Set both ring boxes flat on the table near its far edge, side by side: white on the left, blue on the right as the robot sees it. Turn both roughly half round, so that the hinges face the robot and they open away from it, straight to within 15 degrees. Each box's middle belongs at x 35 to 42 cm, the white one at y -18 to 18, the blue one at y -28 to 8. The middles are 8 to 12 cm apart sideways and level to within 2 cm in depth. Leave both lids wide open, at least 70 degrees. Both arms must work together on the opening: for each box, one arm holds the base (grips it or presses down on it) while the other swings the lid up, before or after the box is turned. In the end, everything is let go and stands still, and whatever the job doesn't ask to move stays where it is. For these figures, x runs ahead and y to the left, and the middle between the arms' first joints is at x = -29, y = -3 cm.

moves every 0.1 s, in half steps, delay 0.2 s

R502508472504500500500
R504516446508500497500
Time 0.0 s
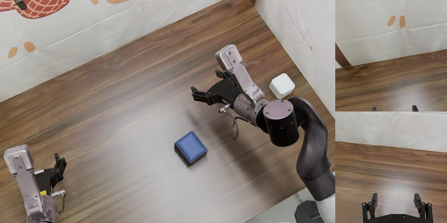C569 R523736366450559564580503560071e603726266 L426737318474559577595501531071e461727197

R504528424505500498500
R504532424504500502500
R504532433
R505534434501500503500
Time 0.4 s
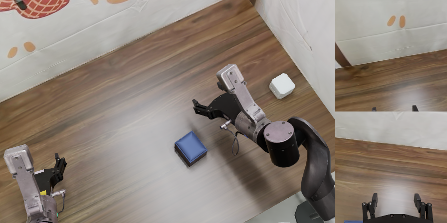C569 R524738356451555567580499559071e608724257 L426737318474559577595501531071e461727197

R506532432505502504500e542462440
R505536431e541462449
R505538431500498500500
R504536433503500504500
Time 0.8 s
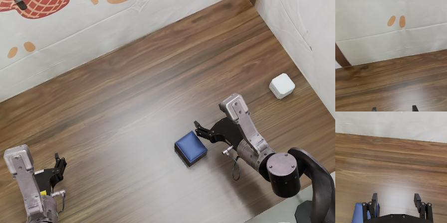C569 R525744344450552569581500558071e615718244 L426737318474559577595501531071e461727197

R506536438
R507538445500500500500
R506530456
R504532460500500500500
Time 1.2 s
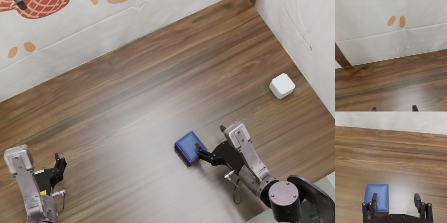C569 R526750333449549571581500558071e620712236 L426737318474559577595501531071e461727197

R502524468
R501522474
R502516481499500502500
R503514486
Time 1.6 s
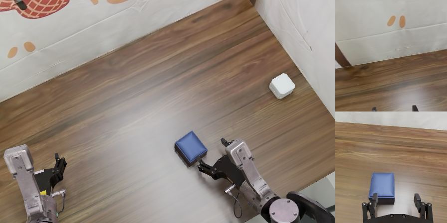C569 R526754326449548571581500558071e622708233 L426737318474559577595501531071e461727197

R503514486
R501512485
R501512485502500501500
R502510487
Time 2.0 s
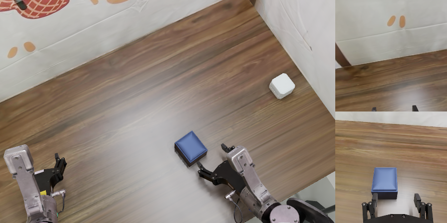C569 R526757323449547571581500558071e623707231 L426737318474559577595501531071e461727197

R503510490
R502504496
hold
hold
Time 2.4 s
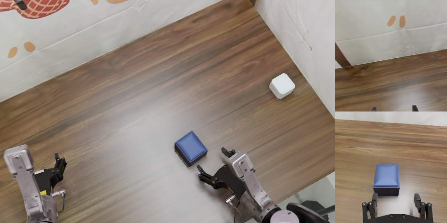C569 R527758322448547572581500558071e623706231 L426737318474559577595501531071e461727197

hold
R477512498
R457522497
R463516498
R480516510
R486522520
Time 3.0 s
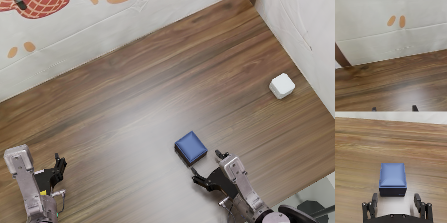C569 R522761321448547572581500558071e620709231 L426737318474559577595501531071e461727197

R486522520
R487516518
R491510514
R493508510
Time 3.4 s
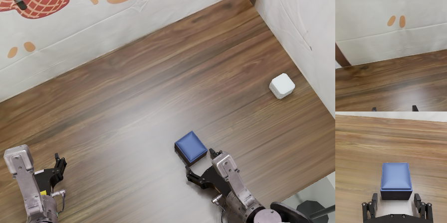C569 R519766324449547572581500558071e616713233 L426737318474559577595501531071e461727197

R493508510
R492510512
R492508512
R493508510
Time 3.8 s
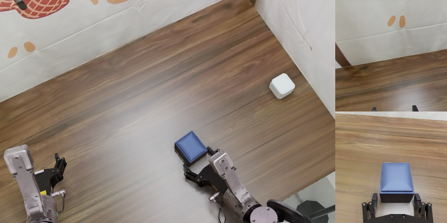C569 R518768325449547572581500558071e615714234 L426737318474559577595501531071e461727197

R496504509
R497502505
R498500504500500500460
R498500504500500500460
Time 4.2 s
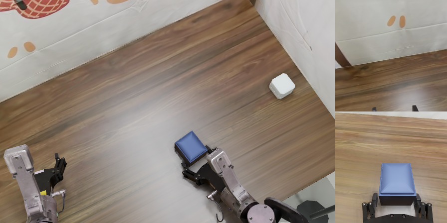C569 R517769326449547572581500558071e614716236 L426737318474559577595501531071e461727197

R499500502500500500460
R499500502500500500460
R499500502500500500460
R499500502500500500460
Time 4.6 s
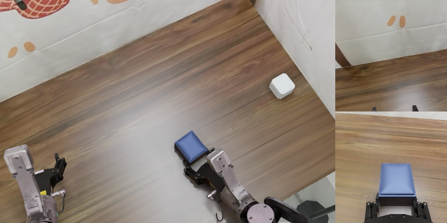C569 R517769327448547572581500558058e614716236 L426737318474559577595501531071e460727196

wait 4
R496488500500488500490 L520506505497514496500
R490476502500478500490 L540514513494528495500
R484476510502468501490 L545518513490534497500
R472482516502462501490 L545518513491536500500
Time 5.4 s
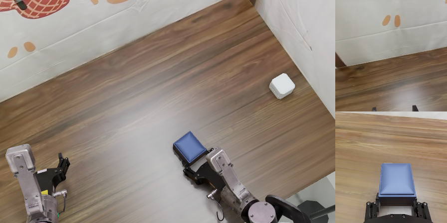C569 R516768326445548568578501563058e615716238 L429737319481560578597499525071e458725196

R473490520503462499490 L543516512491534500500e420460499
R471492519504462500490 L545516513490534502500e420456508
R471496519503460499490 L542516514491534505500
R470496521503460499490 L544516515492536503500
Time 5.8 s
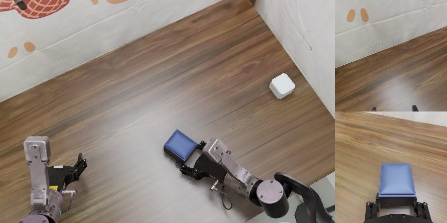C569 R511766328428547551559502581058e621716250 L440741321501565576600498500071e444719196

R471496524504462500490 L542516514492536503500
R469496518504462500490 L540516513491534505500
R467496517503460499490 L542516514491534505500
R468496520503460499490 L543516516491534505500e455460547
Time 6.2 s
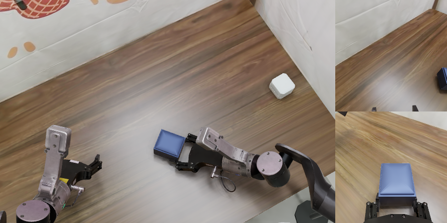C569 R504766330417547529533501594058e622717266 L450744324519569569597498475071e432712201

R469496523504462500490 L540514515493534505500e459460551
R468496520502462501490 L540514515493534505500
R465496521502460501490 L540516515492534507500
R464494523504460502490 L540514517495534506500
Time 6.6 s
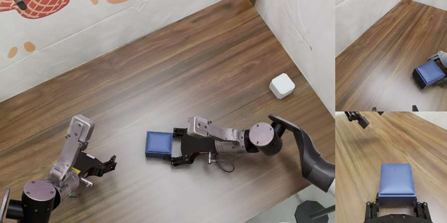C569 R498766332412547504505501600058e617717282 L459747326534574558587498452071e425705210

R463494522504462502490 L540512517495534506500
R465496521503466499490 L535512515495532506500
R476496517503478499490 L523506511497522505500
R478496514502480501490 L515506510498518504500
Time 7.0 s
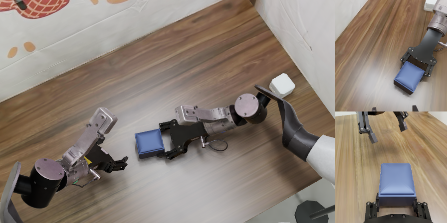C569 R491766335415547477474501597058e605716297 L468751329544578544571499430071e422700222

R480504508500476500490 L516506508496520503500
R478502509502478501490 L516506508496518505500
R482500509502484501490 L512504508498514504500
R490506506500490500490 L513504506498514504500
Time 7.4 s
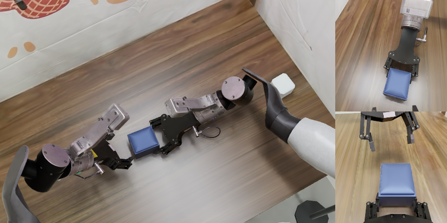C569 R488766337419547465461501592058e596715305 L471752330547580537563499422071e422698228

R496512505500492500490e482484524 L511506505498516504500
R497514501502492501490e483482525 L512506508498518504500
R499516502503492499490 L508506506498518504500
R500508504 L506502505499510502500
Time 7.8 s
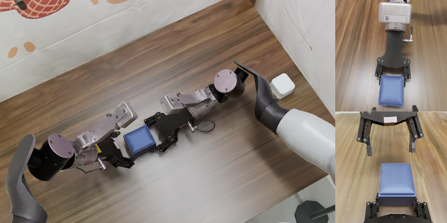C569 R486767337421546459454501589058e590713309 L473753330549582530554499416071e422696234

hold
hold
hold
hold
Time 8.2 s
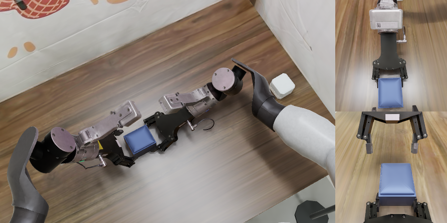C569 R486769338422547458452500588058e588712311 L474753331550582527549499413071e423695237

L511518514
L521534526
L522528519
L519524511
Re506488512 L517524511
Re506486514 L519526507
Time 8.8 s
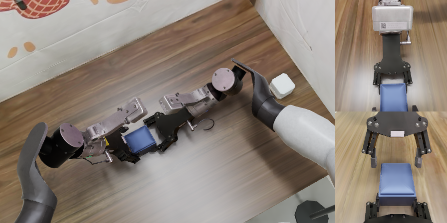C569 R486769338422547458452500588058e588711311 L477758335550582527549499413071e426697241

R504504502 L517520506
L512512503
L508510502
L507512503
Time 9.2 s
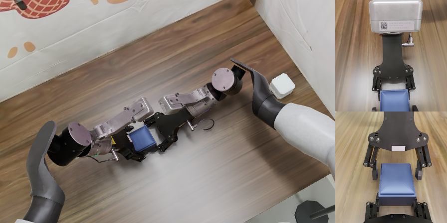C569 R486769338422547458452500588058e589710313 L481762337550582527549499413071e428699243

L509514504
Re505486513 L511514505
Re505484513 L508512502
R504502502 L506508501
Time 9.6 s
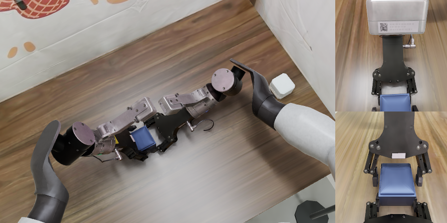C569 R485769338422546457452500588058e589710313 L482764338550582527549499413071e430699244

L504504502
L502502501500500500474
L500502500500500500474
L500502500500500500482
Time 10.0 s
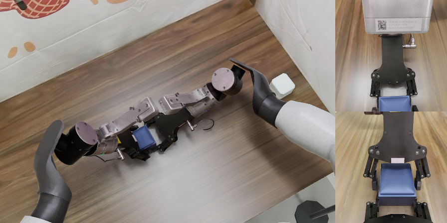C569 R486769338422547457452500588058e590708314 L483765338550582527549499413067e430700244

L500502500502500501488
L500500500502500501488
L500500500500500500488
hold
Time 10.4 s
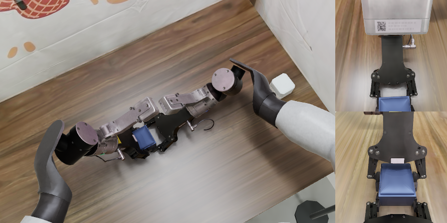C569 R486769338422547458452500588058e590708314 L483765338550582527549499413057e431700244

hold
hold
hold
R500500500500500500509 L498496499507500490490
L496492498512500479490
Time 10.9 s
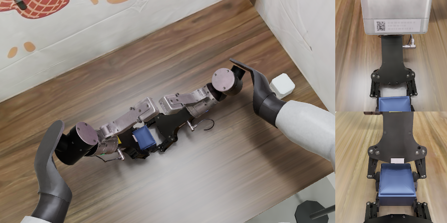C569 R486769338422547458452500588058e590708314 L483765338550582527549499413057e430700244

L495488497515498469490
L495486496517498466490
L491486496517498464490
L491486496517498464490
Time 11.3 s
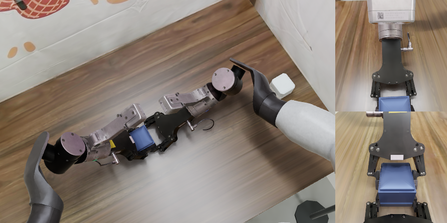C569 R486769338422546457452500588058e590708315 L483764338562571534548500412057e430703239

Re502490510 L489490495516498468490
Re501488512 L489492495514498471490
L493494497510498480490
L494496499506498487490
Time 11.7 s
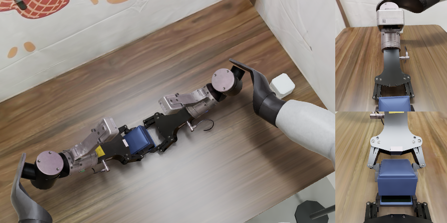C569 R485769338422546457452500588058e590708315 L481761337576550541548499412057e430707233

L494496499503500493490
L493496497
R502500501500500500490 L487492494498500499509
L479490492
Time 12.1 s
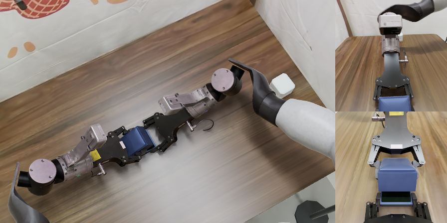C569 R485769337422546457452500588058e590707316 L481760336580542544548499412057e431708232

R503502504 L472492489
L474494490
Re500490509 L482496491
Re502488510 L486498493
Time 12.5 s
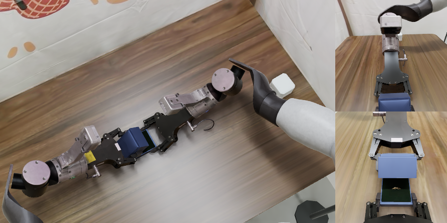C569 R486769338422547457452500588058e590707316 L477759335580542543548499412058e430708230

L486500493
L482500491
L484500492
L486502493
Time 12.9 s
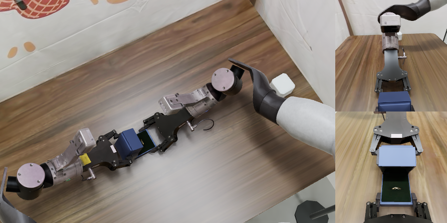C569 R486769338423547457452500588058e590705317 L475759333580542543548499412058e429707229

L486504493
L487504494e488488497
L491502496e490488497
L493502497
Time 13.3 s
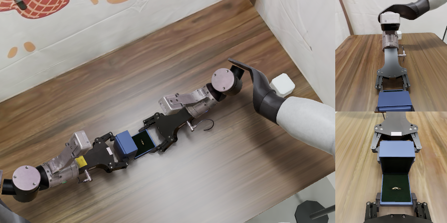C569 R486769338423546457452500588058e590705317 L473760332580541543548499412058e429707229

L494502499
L494502499
L494502499
L495500497
L496500498
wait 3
R502502501501500498514 L500500500500498500490
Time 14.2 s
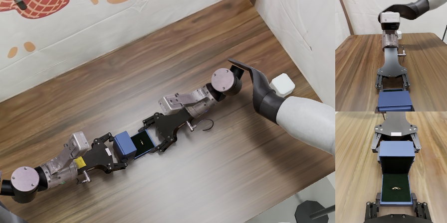C569 R485769338422546457452500588058e590705317 L472760332580541543548499412058e428706229

R502502501501500498514 L500498500
R523492511500500500511 L503480499500496500490
R540480519 L506464501500494500490
R554470531503506495500 L502462510503484499490
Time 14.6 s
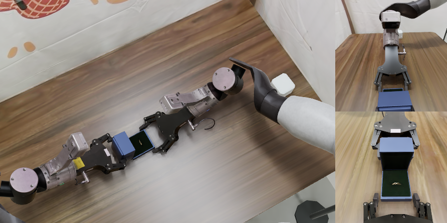C569 R487769338423547458452500588068e592705317 L471760331579542544549499413057e427705227

R552462530504512491500 L496470518503474499490
R538464518503510493500 L499480511501478498490
R537462516506514487500 L500486513502476496490
R538454518510522480500 L494490522504468497490
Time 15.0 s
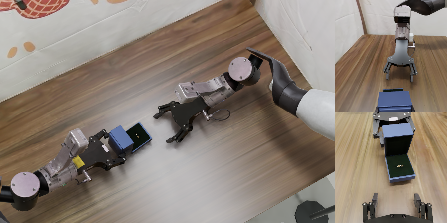C569 R497763345423551463457500590069e602700318 L470754334572543554560499420057e425705221

R549450524510524478500 L494494522501464498490
R552454521508524479500 L494496522501464498490
R551470523505520480500 L497496521501464498490
R548482521503516484500 L497496521501464498490
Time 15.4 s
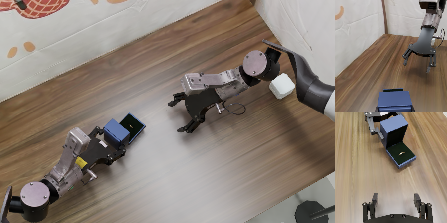C569 R506755350426564478472500596069e614693317 L467753339557542570578499437057e426707215

R526492510502508492500 L498494521502466496490
R506494501 L500492522504466497490
R496498494 L499494524504464497490
R495500496 L502494523502464496490
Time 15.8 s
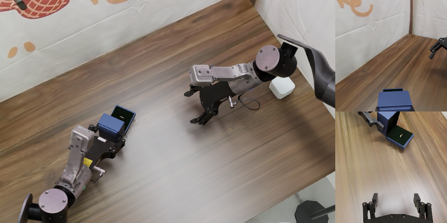C569 R514752354431571487482500598069e621687315 L464754343536542583592500460057e430711211

R495500496 L500494522502464496490
R497500496 L500492522502464496490
L499494524502464496490
L499492526504464497490
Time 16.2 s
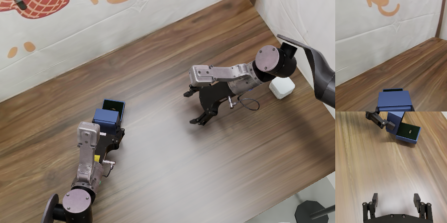C569 R514752354431571487482500598069e621688315 L460754348509541591599500490057e438718212

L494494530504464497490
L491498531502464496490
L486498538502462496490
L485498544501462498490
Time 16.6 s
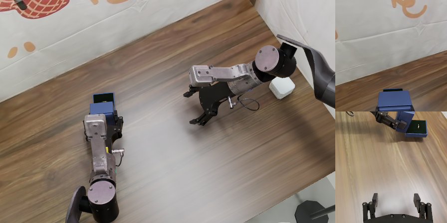C569 R514752354431571487481500598069e621688315 L458754353488540591599500513057e448723216

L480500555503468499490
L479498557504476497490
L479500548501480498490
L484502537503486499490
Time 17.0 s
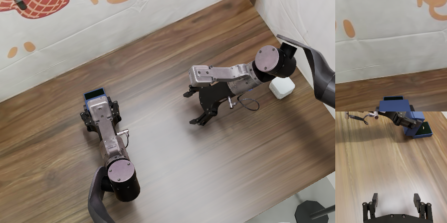C569 R514752354431571487481500598069e621688315 L453755362466540585593500537057e459726227

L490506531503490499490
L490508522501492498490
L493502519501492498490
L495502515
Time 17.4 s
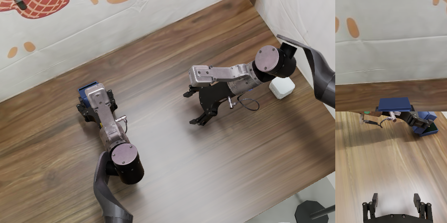C569 R514752354431571487481500598069e621688315 L449757369459540582589500545057e464725236

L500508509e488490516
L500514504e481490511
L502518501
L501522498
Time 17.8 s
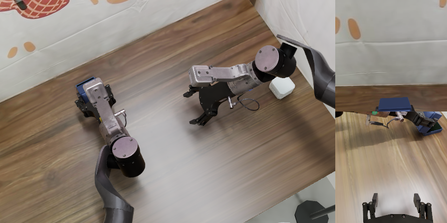C569 R514752354431571487481500598069e621688315 L448757372456539581588498548057e464723239

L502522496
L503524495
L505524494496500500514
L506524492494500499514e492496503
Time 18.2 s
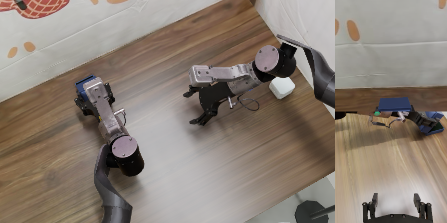C569 R514752354431571487481500598069e621688315 L448757373456537582588498548057e462722241

L505514494496500498511e490496502
L502494501
L504494502
L504498502
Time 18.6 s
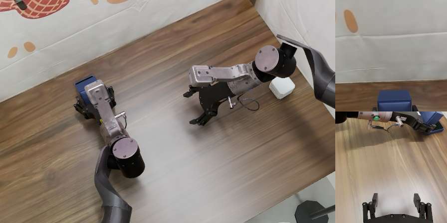C569 R514752354431571487481500598069e621688315 L448761371456540581588500548070e461722241

hold
hold
hold
hold
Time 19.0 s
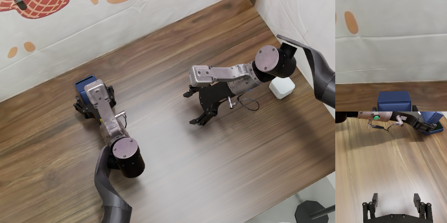C569 R514752354431571487481500598069e621688315 L448760372456539581588499548070e461722241

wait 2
R514498503500514504500 L511484477
R531496504499528506500 L525468454
R534500503499522502500 L523478462
R530500501499520502500 L516482457496510498500
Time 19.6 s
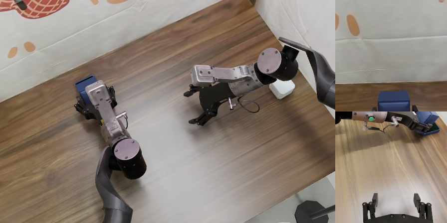C569 R514751354428569491488500599069e623687314 L449757369456539581588499548070e461723238

R531496504499526506500 L512476444495518497500
R532500502500522504500 L507476450496516498500
R538502500500524504500 L496484458495522497500
R542498505501532507500 L491488460490532497500
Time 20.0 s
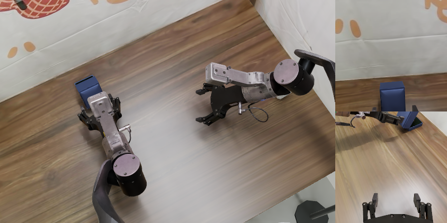C569 R520751355425566503505500600069e631683308 L453753360463542583591499541070e455724228

R557502506502536505500 L477490456489534499500
R559504502502536505500 L478490458491534500500
R564506502502536505500 L478494458490534502500
R566506501502534505500 L476494457490532502500
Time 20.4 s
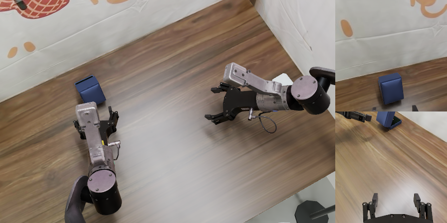C569 R529750356425562522528500596069e638675303 L453751352484548586598498519070e443720218

R571510501502534505500 L478494458490532502500
R571510501503536504500 L478496458489534504500
R575512501503536504500 L477498460489534504500
R575510501504534506500 L477498460489534504500
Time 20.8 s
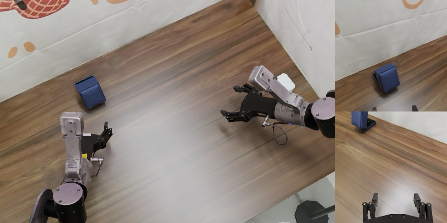C569 R543750358431556545555500584069e643664299 L451750343508554584600498491070e429710210

R579514503503534504500 L477502460488532506500
R578514500503532504500 L476502462490530506500
R554510499502522501500 L483500476494520504500
R555512500502520501500 L484500479494518504500
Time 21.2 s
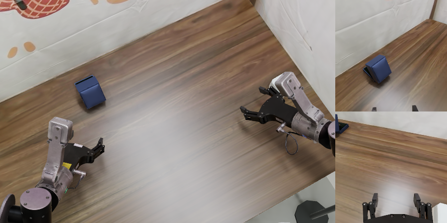C569 R556751360440552561572500570069e643658299 L449750335525560576595498470070e422701207

R565508507505522503500 L488502474494522504500
R571516505502522501500 L481502475495522506500
R568516506503518499500 L483504476495520506500
R559512506503514499500 L487504476494520504500
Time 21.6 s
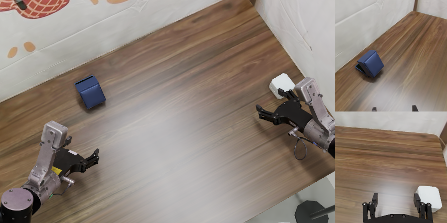C569 R567753360449549571581501558069e644656299 L447750330536564569589499455070e418695207

R553512506503510499500 L488506479494518504500
R541508507503508499500 L487504485496514505500
R527506504 L491502491499506502500
R522504504500506500500 L492502489499506502500
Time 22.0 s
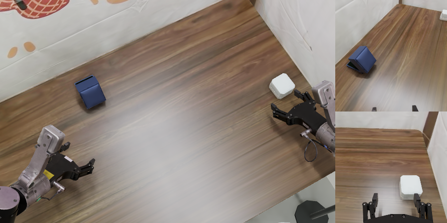C569 R577755361455548576586501551069e644655299 L446751326543567561582499443070e416692208

R524502505 L494506486496510503500
R524504505501504498500 L491506487496510503500
R522504506 L492504489496508503500
R520502505503504499500 L492504489496508503500
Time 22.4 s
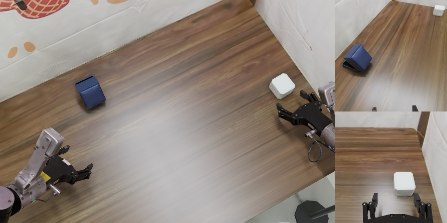C569 R581756361458547577588501548069e644655299 L445752323546568556578499437070e415690208

R520502505502506501500 L494502490498508504500
R521504503 L492504489499508502500
R514504503 L493504492499506502500
R510502503 L493502497
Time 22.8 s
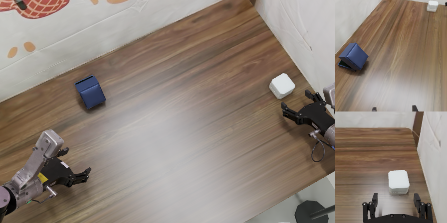C569 R584756361459547578589501546069e644655299 L444752321548570553574499433070e415690209

R505500503
R505500503
R505498503
R505498503
R504500502
hold
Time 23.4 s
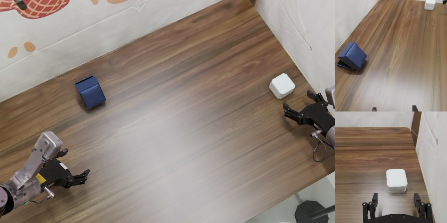C569 R585757361460547579589501545069e644655299 L443752321549570552573499432070e414689209

hold
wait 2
R495520520
R490534535500496500500
R489524532
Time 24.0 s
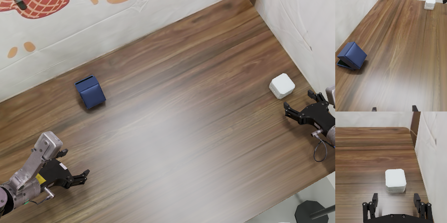C569 R585758362460547579589500545069e644656299 L443752321549570552573500432070e414689209

R491520527
R487522523
R485522522
R488516521
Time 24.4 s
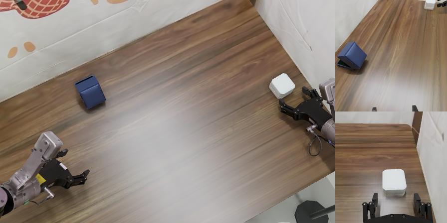C569 R584764368459547578589500546069e644663298 L443752321549570552573500432070e414689209

R491510514
R492506512
R492508512
R492508512
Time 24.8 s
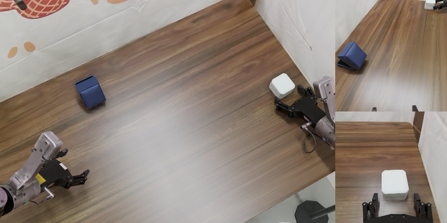C569 R582767370459547578589500546069e643668298 L443752321549570552573500432070e414689209

R492508512
R493508510
R494504508
R495502506
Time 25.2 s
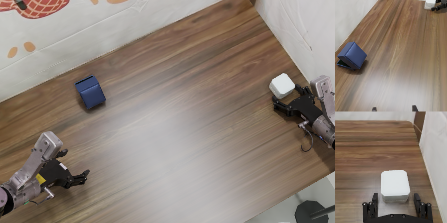C569 R582769372459547578589500546069e643670298 L443752321549570552573500432070e414689209

R496502503500500500460
R497502501500500500460
R496502498498498499460
R496502498498498499460
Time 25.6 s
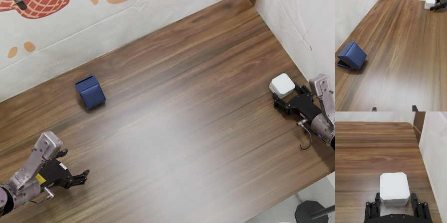C569 R581769373459546579589500546055e643671298 L443752321549570552573500432070e414689209

R499502497498500499460
R499502497500500500460
hold
hold
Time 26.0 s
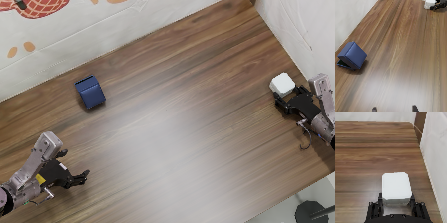C569 R581769373459546578588500547050e643671298 L443752321549570552573500432070e414689209

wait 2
R491492496 L506502501497502501500
R482480491500496500490 L511502501497506501500
R455480483500490500490 L514502503497508501500
R437482483502484501490 L512502503498506504500
R444486488501488503490 L510500503
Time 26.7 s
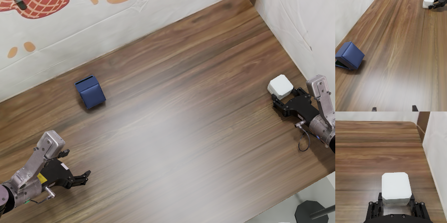C569 R578768371457548577587500549050e643671298 L444753320549572549571499430070e414689210

R445488489501488503490 L512500503499504502500
R435488484504484502490 L512502503497506501500
R423488480504482502490 L512502503
R452488490501490503490 L505502503
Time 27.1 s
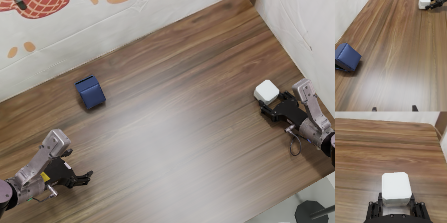C569 R568767367450548572582500557050e642672298 L446753321550573547569500428070e414689211

R453488493501490503490 L506502501499504502500
R440490486502484501490 L510502503
R423488480503480504490 L512500503497504501500
R451488492503488504490 L508502502
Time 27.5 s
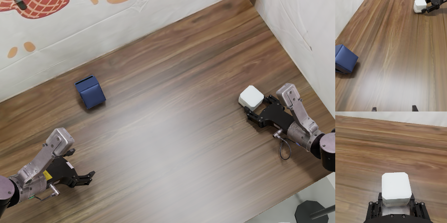C569 R557767362443548566576500565050e641675298 L447753321550574545567499426070e414689213

R452490490501488503490 L507500503499504502500
R439490484502482501490 L508502502
R423488480503478504490 L510502503499504502500
R451488492503488504490 L508502502
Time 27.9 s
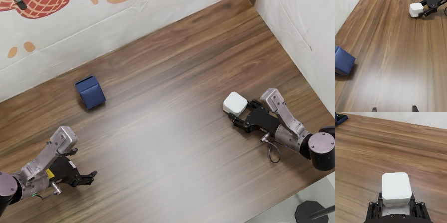C569 R546767358436548560568500573050e640679299 L448753321550575543566499424070e415689214

R454490493502488501490 L510500503500504500500
R443492485502480501490 L510502503497504501500
R426490482503476504490e485534499 L511502501497506501500
R456492494504486502490e490524497 L508500502
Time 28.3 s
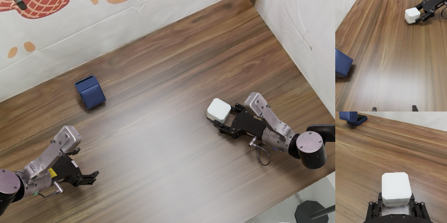C569 R535767354429548551558500581050e638683300 L450753321550576541564499423070e415689216

R456490494501488503490 L505502503499502502500
R444494486502480501490 L509502504499504502500
R426488482504476502490 L512502503499506502500
R427490485502476501490 L512502503
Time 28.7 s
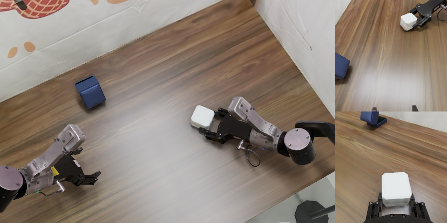C569 R524767350422548540546501589050e635688300 L451754321550577539562499421070e415689217

R427490485501474503490 L513502502499504502500
R435490488503476504490 L513502502499506502500
R435490488504476502490 L514502503499506502500
R430490484502474501490 L513502504499506502500
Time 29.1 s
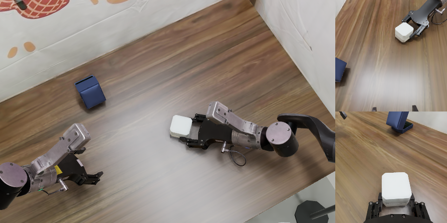C569 R510767344416548525529501596050e629694303 L453754321550578536559499419070e415689219

R440488491501478503490 L512502503497506501500
R440490491503476504490e457528515 L511502505498506504500
R435494486504470502490e447528517 L511504505498506504500
R447488494501480503490 L512502503
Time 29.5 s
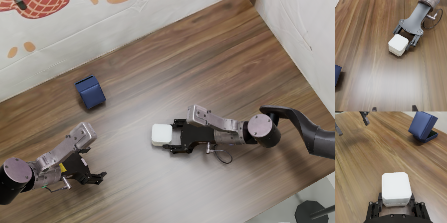C569 R498767339412548509511501599050e621699307 L455755321551580533556499417070e415690221

R448488497504478502490 L512504503499504502500
R442494487502468501490 L513506504498504504500
R431490486501466503490 L515506505497506501500
R440488495503470504490 L513504506
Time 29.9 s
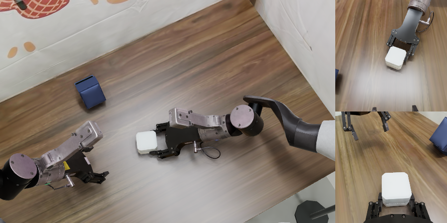C569 R487767334413548491491502600050e611703310 L456755322550581531553500415070e416690223

R456490499504478502490 L508504506499502502500
R464494500504482502490 L507504503
R470496499503484504490 L507502503500502500500
R473496500501486503490 L507502503
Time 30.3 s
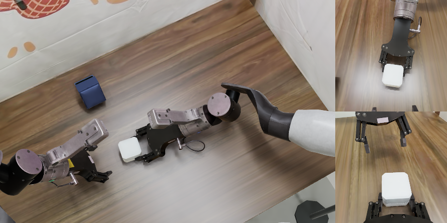C569 R477767331416547474471501596050e599705315 L458756322550582529551499414070e416690226

R479496503502490501490 L506502505500504500500
R480494504504492502490 L505502504
R487494505 L505500504
R493500505502496501490 L505502503
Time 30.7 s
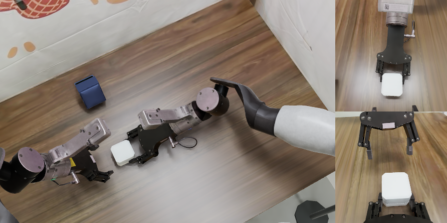C569 R473768330419547466462501592050e591705317 L459757323550582528550499413070e417690227

R495506506502494501490 L507504503499502502500
R493508505501492503490 L507504503
R495504506 L507502503
R498502508 L504502502
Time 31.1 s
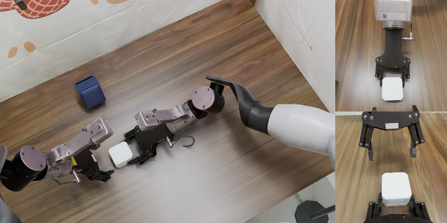C569 R472769329420547462458501591050e588705317 L460757323549583527549499413070e417690228

R501500507
R501500507
R501500507
R502500505
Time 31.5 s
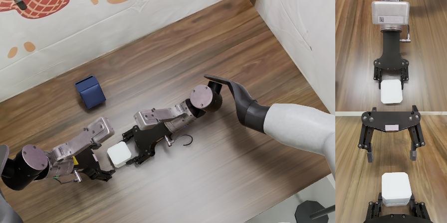C569 R471769329420546461456500590050e586706318 L460757324550583527549499413070e417690228

R502502505
R502500505
R500500504
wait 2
L512516512
L521528521500498500500
L522524515
L517520511
L517520511
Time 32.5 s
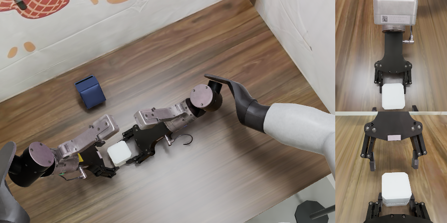C569 R471769330420546461456500590050e586705318 L463760326549583527550499413070e419692231

L521520508
L515516505
L509510504
L507508503
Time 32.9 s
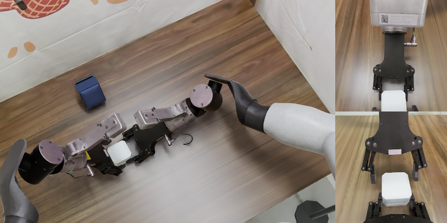C569 R471769330420546461457500590050e585705318 L466764328549583527550499413070e421694233

L509508504
L511510505
L511510505
L506508501
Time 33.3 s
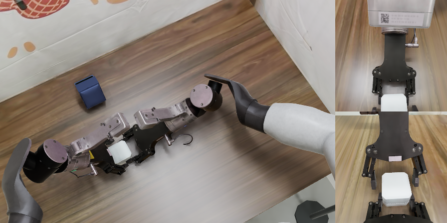C569 R471769330420546461457500590050e585705318 L467766329549583527550499413070e422695235

L504504500
L502502501
L502502501500500500466
L500502500500500500466
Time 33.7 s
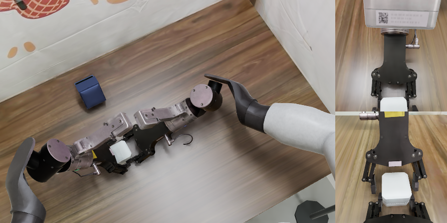C569 R471769330420546461457500590050e585705318 L469767330549583527550499413070e423696235

L500500500500500500476
L503500499500500500488
L503500499500500500488
L501500498500500500488
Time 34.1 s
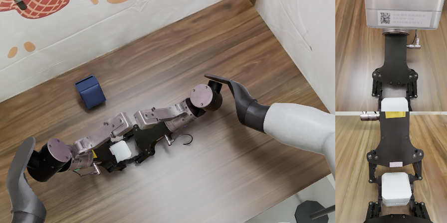C569 R471769330420546461456500590050e585705318 L469767330549583528550499413049e423696235

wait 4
R500500500500500500509 L501496498505500489490
L501494498512500479490
L499490497516500468490
L497490496517500464490
L495492496519500465490
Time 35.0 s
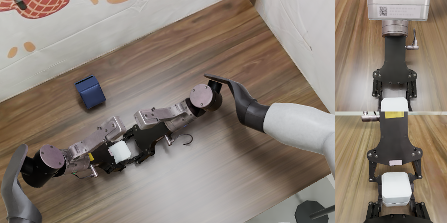C569 R471769330420546461456500590050e585705318 L469766330556576532550500413049e422697232

L494492495519500465490
L494494495516500468490
L495498496514498471490
L495500497510498480490
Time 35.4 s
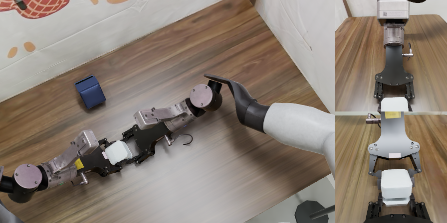C569 R471769330420546461456500590050e585705318 L468764330573554541549500413049e424701227

L496500498505500489490
L496500498
L495500496
R502500501500500500490 L490498493500500500509
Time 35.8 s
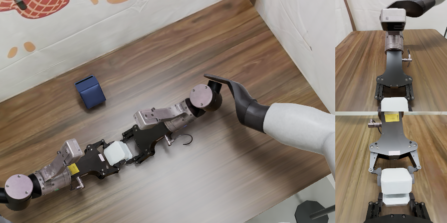C569 R471769330420546461456500590050e585705318 L467763329579542545550499413049e426704227

L485496490
L477496487
L477496489
L482498491
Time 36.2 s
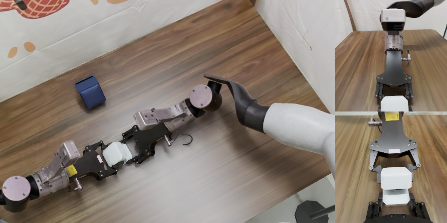C569 R471769329420546461456500590050e585705318 L466763328579542545550499413049e425704226

L484500492
L484502492
L482504491
L486504493e492488503
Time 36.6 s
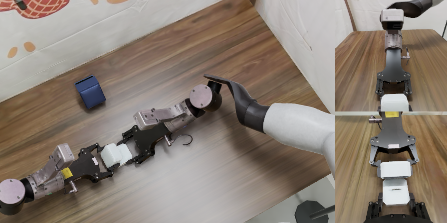C569 R471769329420546461456500590050e585705318 L464762327579542545550499413049e425703225

L486506493e491488505
L482508491
L485506495
L487506496
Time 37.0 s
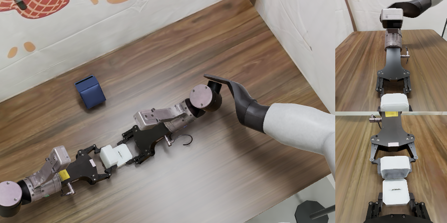C569 R471769329420546461456500590050e585705318 L462763326579541545549500413049e424702225

L490504497
L490504497
L490504497
L490504497
L492504498
L492504498
L492504498
L492502498
L494502499
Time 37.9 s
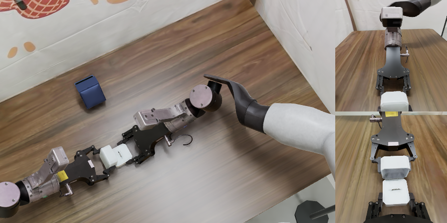C569 R471769329420546461456500590050e585705318 L461763325579541545549499413049e423702225

L494502499
L495502497
L495502497
L495502497
L495502497
L496502498
L496502498
L496502498
L496502498
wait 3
R501500503500500500521 L498500499500500500490
R501500503500500500521 L501500498
R523492511500500500516 L502482501500496500490
R543482512500498500505 L505464504501494498490
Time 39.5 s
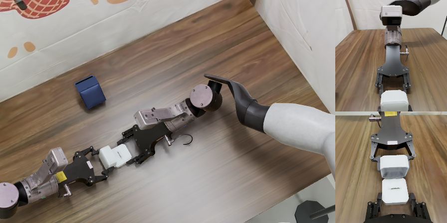C569 R471769330420546462457500590059e586705318 L460763325579542545549499413049e423701224

R557472521502502496500 L497460512501484498490
R554464522503504495500 L489468517501474498490
R540468515502504496500 L493476510501478498490
R539466517503506493500 L492484512503478499490
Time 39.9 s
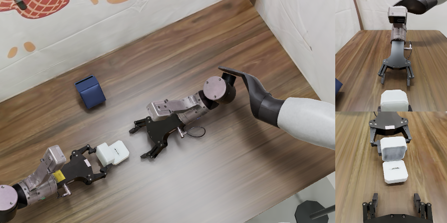C569 R481767336421550464459500591069e594702319 L459759326574543551557499418049e421700220

R543460516503510488500 L489490519503472499490
R539462517504508491500 L491492514501478498490
R539462517504508491500 L492494512501478498490
R544462519504510487500 L487492518501472498490
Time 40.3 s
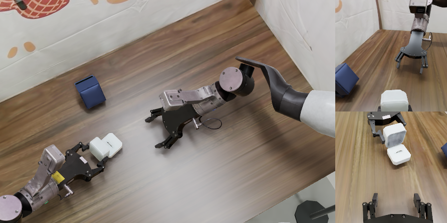C569 R491761341423557471466501594069e605697319 L456757329564543564571499430049e420699213

R538464518505510489500 L492494512501478498490
R538470518504508491500 L491494514501478498490
R547476518503508490500 L487494518501470498490
R536480517503506493500e527488491 L493494514503478499490
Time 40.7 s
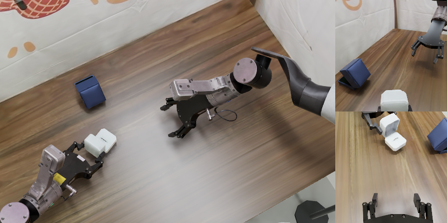C569 R500756347426565480474500597069e613691319 L452757331552543574582499443049e420699208

R531484513503506495500e523492489 L494494513503478499490
R535488510499506493500 L484494519501468498490
R526492506 L484492519501464498490
R503492495 L486494520501464498490
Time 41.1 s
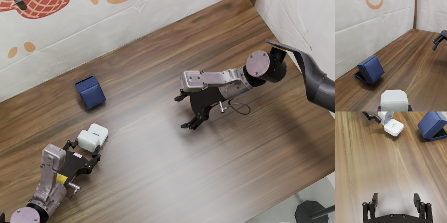C569 R511753353431571487482500598069e619687317 L448757335533543584593500464049e421701205

R491494487 L490492522502464496490
R490494488 L491494522502464496490
R490494488 L490494524504464497490
R493496492 L490494526504464497490
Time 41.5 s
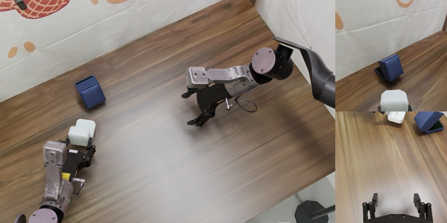C569 R512753353431571488483500598069e620686317 L443757338511543590599500487049e424704204

R494498495 L487494527502464496490
R497498496 L485494531502464496490
L481494540502464496490
L478498545502464496490
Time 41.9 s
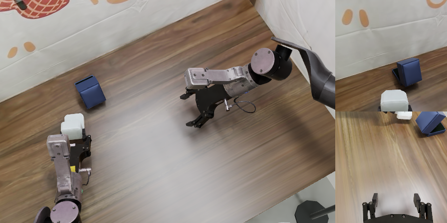C569 R511752352431571487482500598069e620686317 L438758342487542590599501514049e430711208

L476498555504468497490e556540563
L477500556503476499490e552530563
L479500548502480496490
L483502540501486498490
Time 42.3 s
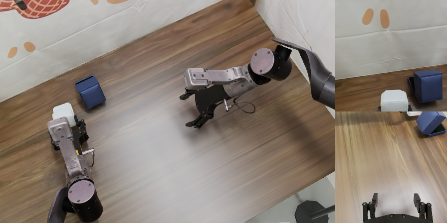C569 R511752352431571487481500598069e620686317 L433759351466542584593500537049e439718217

L488504534501490498490
L491504527503492499490
L494502522503492499490
L496502518501494498490
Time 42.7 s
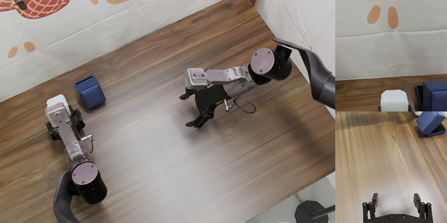C569 R511752352431571487481500598069e620686317 L429760357459542581589500545049e444720226

L500502513
L500506509
L503508508
L504506506
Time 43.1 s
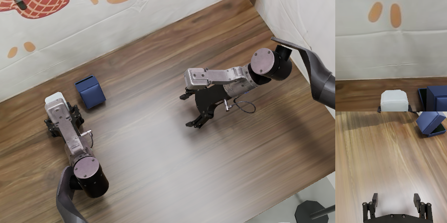C569 R511752352431571487481500598069e620686317 L427762359456543579588500548049e446720229

L505502507
L504500506
L506500505503500499514
L507500503501500498514
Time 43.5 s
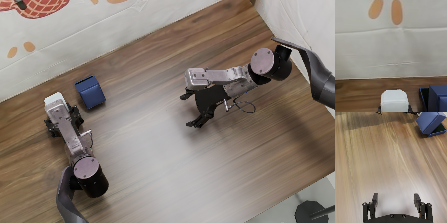C569 R511752352431571487481500598069e620686317 L427764360456542579588500548049e447720230

L507500503501500498511
L505498503
L505496504
L504496502
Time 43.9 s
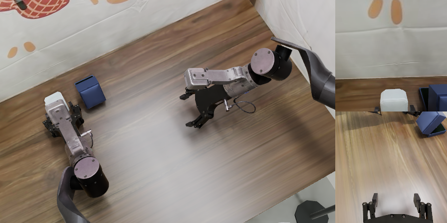C569 R511752352431571487481500598069e620686317 L427764360456542579587500548061e447720230

L504498502
hold
hold
hold
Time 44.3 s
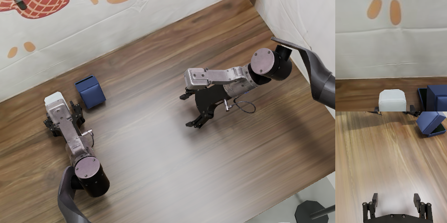C569 R511752352431571487481500598069e620686317 L428764360456542580588499548061e447720229

hold
L511484477500500500509
L525468454500500500509
L529464441498502499506
L525466439496502498500
L519468443496500498500
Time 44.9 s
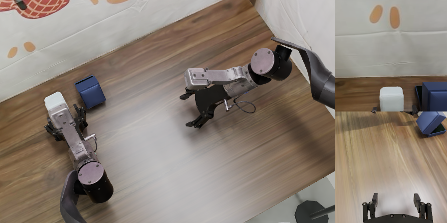C569 R511752352431571487481500598069e620686317 L432759353457542580588499548070e446721223

L514472449495500497500
L511478454493500497500
L506480461
L504484469496502498500
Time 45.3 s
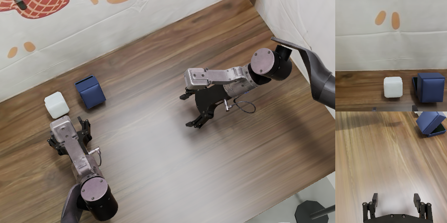C569 R511752352431571487481500598069e620686317 L435754344457546578587499549070e444721215

L504488473495502497500
L502488479e504502482
L502492483e507504486
L501496485498500499500
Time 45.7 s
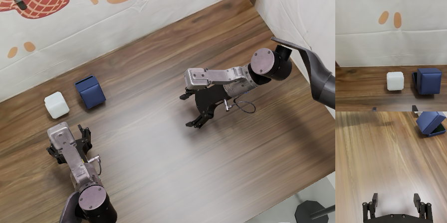C569 R511752352431571487481500598069e620686317 L436751338459549577588499548070e442720211

L503494486496500498500
L501492485
L500492487
L500496491
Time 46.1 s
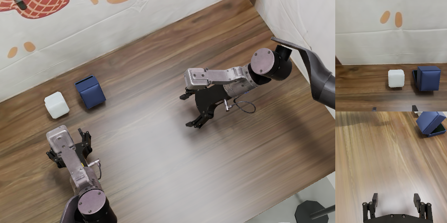C569 R511752352431571487481500598069e620686317 L437750335459550576588498548070e443721208

L498498495
hold
hold
hold
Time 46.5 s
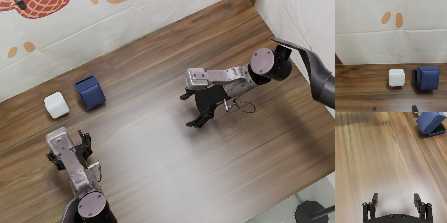C569 R511752352431571487481500598069e620686317 L437749334459550576588499548070e443721208

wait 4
L521504521495500497500
L539506543493500497500
L555502560494502495500
L555504560493502497500
L548502552495502496500
L540502546495502496500
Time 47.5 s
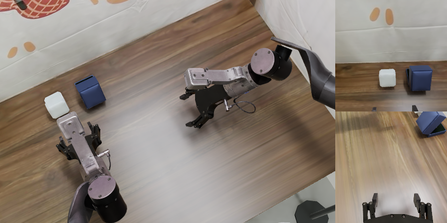C569 R511752352431571487481500598069e620686317 L444750343460556573588500548070e448723218

L531504542
L528502538496502498500
L524502529
L517500524498502499500
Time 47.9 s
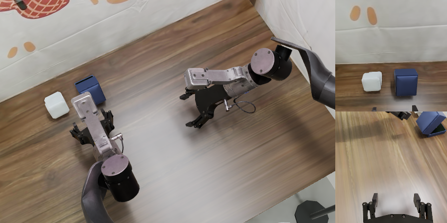C569 R511752352431571487481500598069e620686317 L450751350462559571588499548070e453724227

L515500520
L511500519498500499500e515500519
L512500517
L510500516
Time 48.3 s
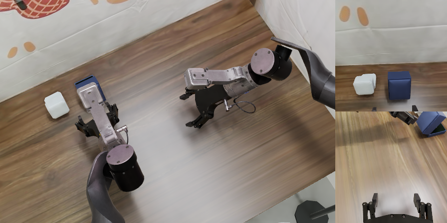C569 R511752352431571487481500598069e620686317 L453751354462560571588500547070e455723232

L507500517498502499500
L508500515
L506498510
L505498504
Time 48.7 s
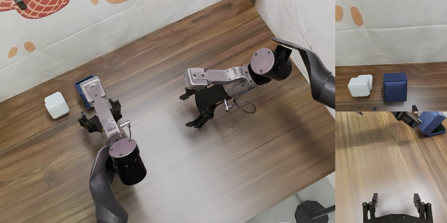C569 R511752352431571487481500598069e620686317 L454752357463561570588500547070e457723235

L504500502
L504500502
hold
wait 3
L489510523
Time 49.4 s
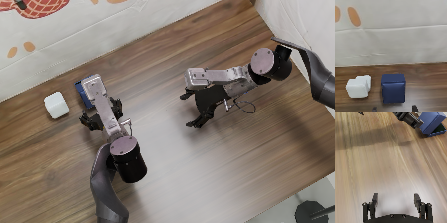C569 R511752352431571487481500598069e620686317 L455752357463561570589500547070e457723236

L480520541
L480514532
L485512526
L486514529
L484512528
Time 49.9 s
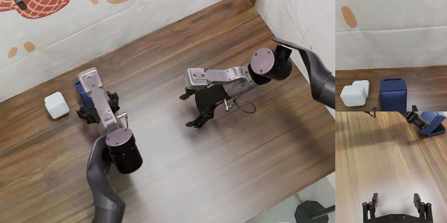C569 R511752352431571487481500598069e620686317 L452755363464561570589500546070e457721240

L486508520
L489508517
L491508514
L494506513e488486516
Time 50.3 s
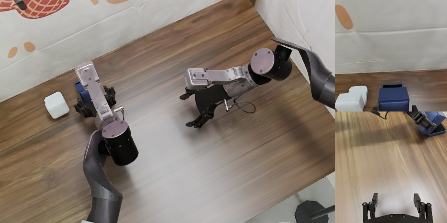C569 R511752352431571487481500598069e620686317 L450757368464561570589500546070e456719244

L494504513e486486515
L488502510
L491502505
L495502502
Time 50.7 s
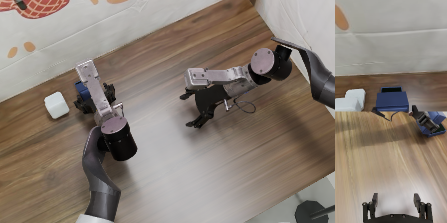C569 R511752352431571487481500598069e620686317 L449758371464561570589499546070e455717247

L497502501500498500460
L497502501501498498460
L500500500501498498460
L498500499500500500460
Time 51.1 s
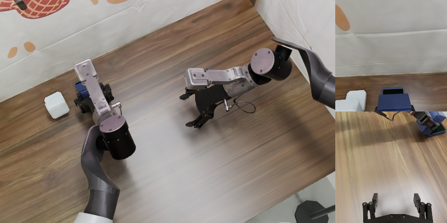C569 R511752352431571487481500598069e620686317 L448759371463561570588500547058e455716247

L498500499500500500460
L498500499500500500460
L497498501505500503490
L497498501513500506490
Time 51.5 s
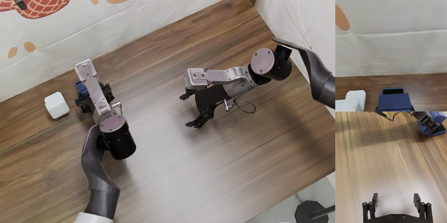C569 R511752352431571487481500598069e620686317 L448759371463561570588499547057e455716247

L498500499517500511490
L501504498517500511490e490504484
L501504498517500511490e489504486
L498504499517500511490
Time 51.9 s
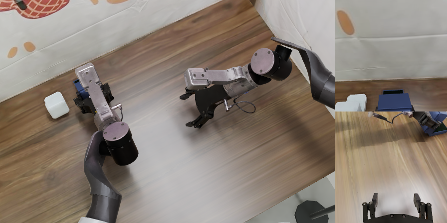C569 R511752352431571487481500598069e620686317 L448758372460552576588499547057e455717245

L498506499512502508490
L499510497506502505490
L496504498
hold
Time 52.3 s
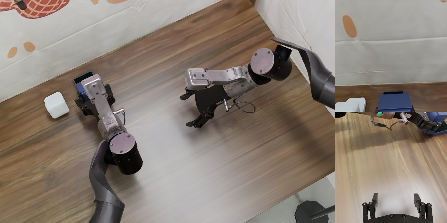C569 R511752352431571487481500598069e620686317 L448758372458541581588499547057e454718243

hold
hold
L500500500500500500514
L500500500500500500514
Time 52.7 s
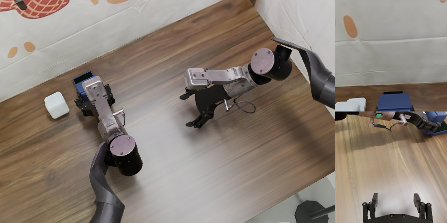C569 R511752352431571487481500598069e620686317 L448758372458540581588499547057e454718243

L500500500500500500513
hold
hold
hold
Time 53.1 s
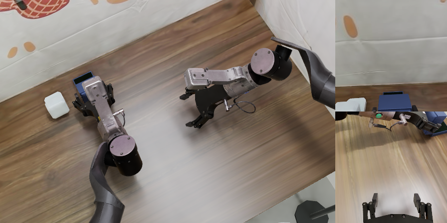C569 R511752352431571487481500598069e620686317 L448758372458540581588499547070e454719242

hold
L511484477
L525470454
L530466439496500498500
L529468436
L521468443497500496500
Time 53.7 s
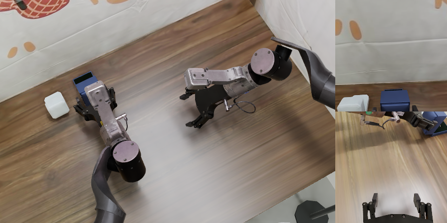C569 R511752352431571487481500598069e620686317 L450754366457541581588500547070e452720238

L514476449495500496500
L507480454494500495500
L506484461494500495500
L504486469
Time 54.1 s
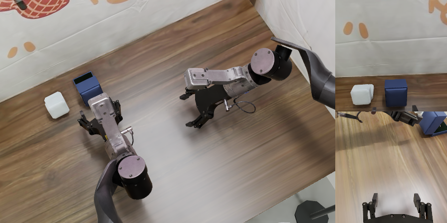C569 R511752352431571487481500598069e620686317 L454749355458544579588499547070e450722230

L503488475496500498500
L502492479e510508480
L500492482e513510482
L503496484497500496500
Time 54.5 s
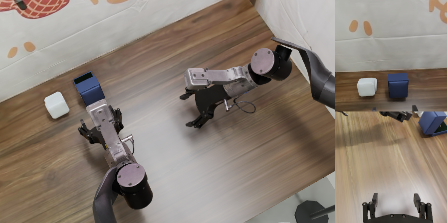C569 R511752352431571487481500598069e620686317 L455746349459547578588500547070e449722226

L504494487
L502492487496500498500
L501496485
L499496493
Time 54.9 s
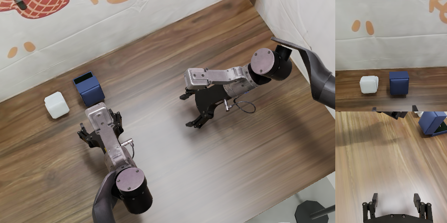C569 R511752352431571487481500598069e620686317 L455745346460549577588499547070e450723223

Le510506494
Le509506495
hold
hold
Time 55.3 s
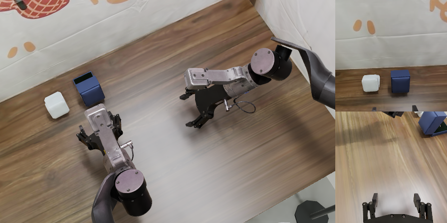C569 R511752352431571487481500598069e620686317 L455745345459550577588500547070e451724222

hold
hold
hold
hold
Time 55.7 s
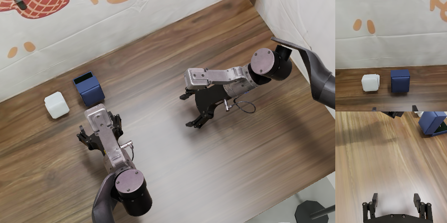C569 R511752352431571487481500598069e620686317 L455745345460550577588500547070e451724222

hold
hold
hold
hold
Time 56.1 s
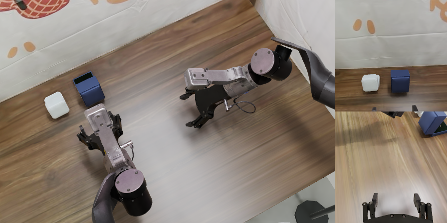C569 R511752352431571487481500598069e620686317 L455745345460550577588500547070e451724222

hold
hold
hold
hold
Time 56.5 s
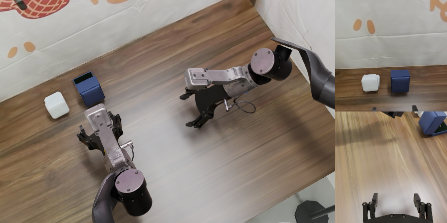C569 R511752352431571487481500598069e620686317 L455745345460550577588500547070e451724222

done
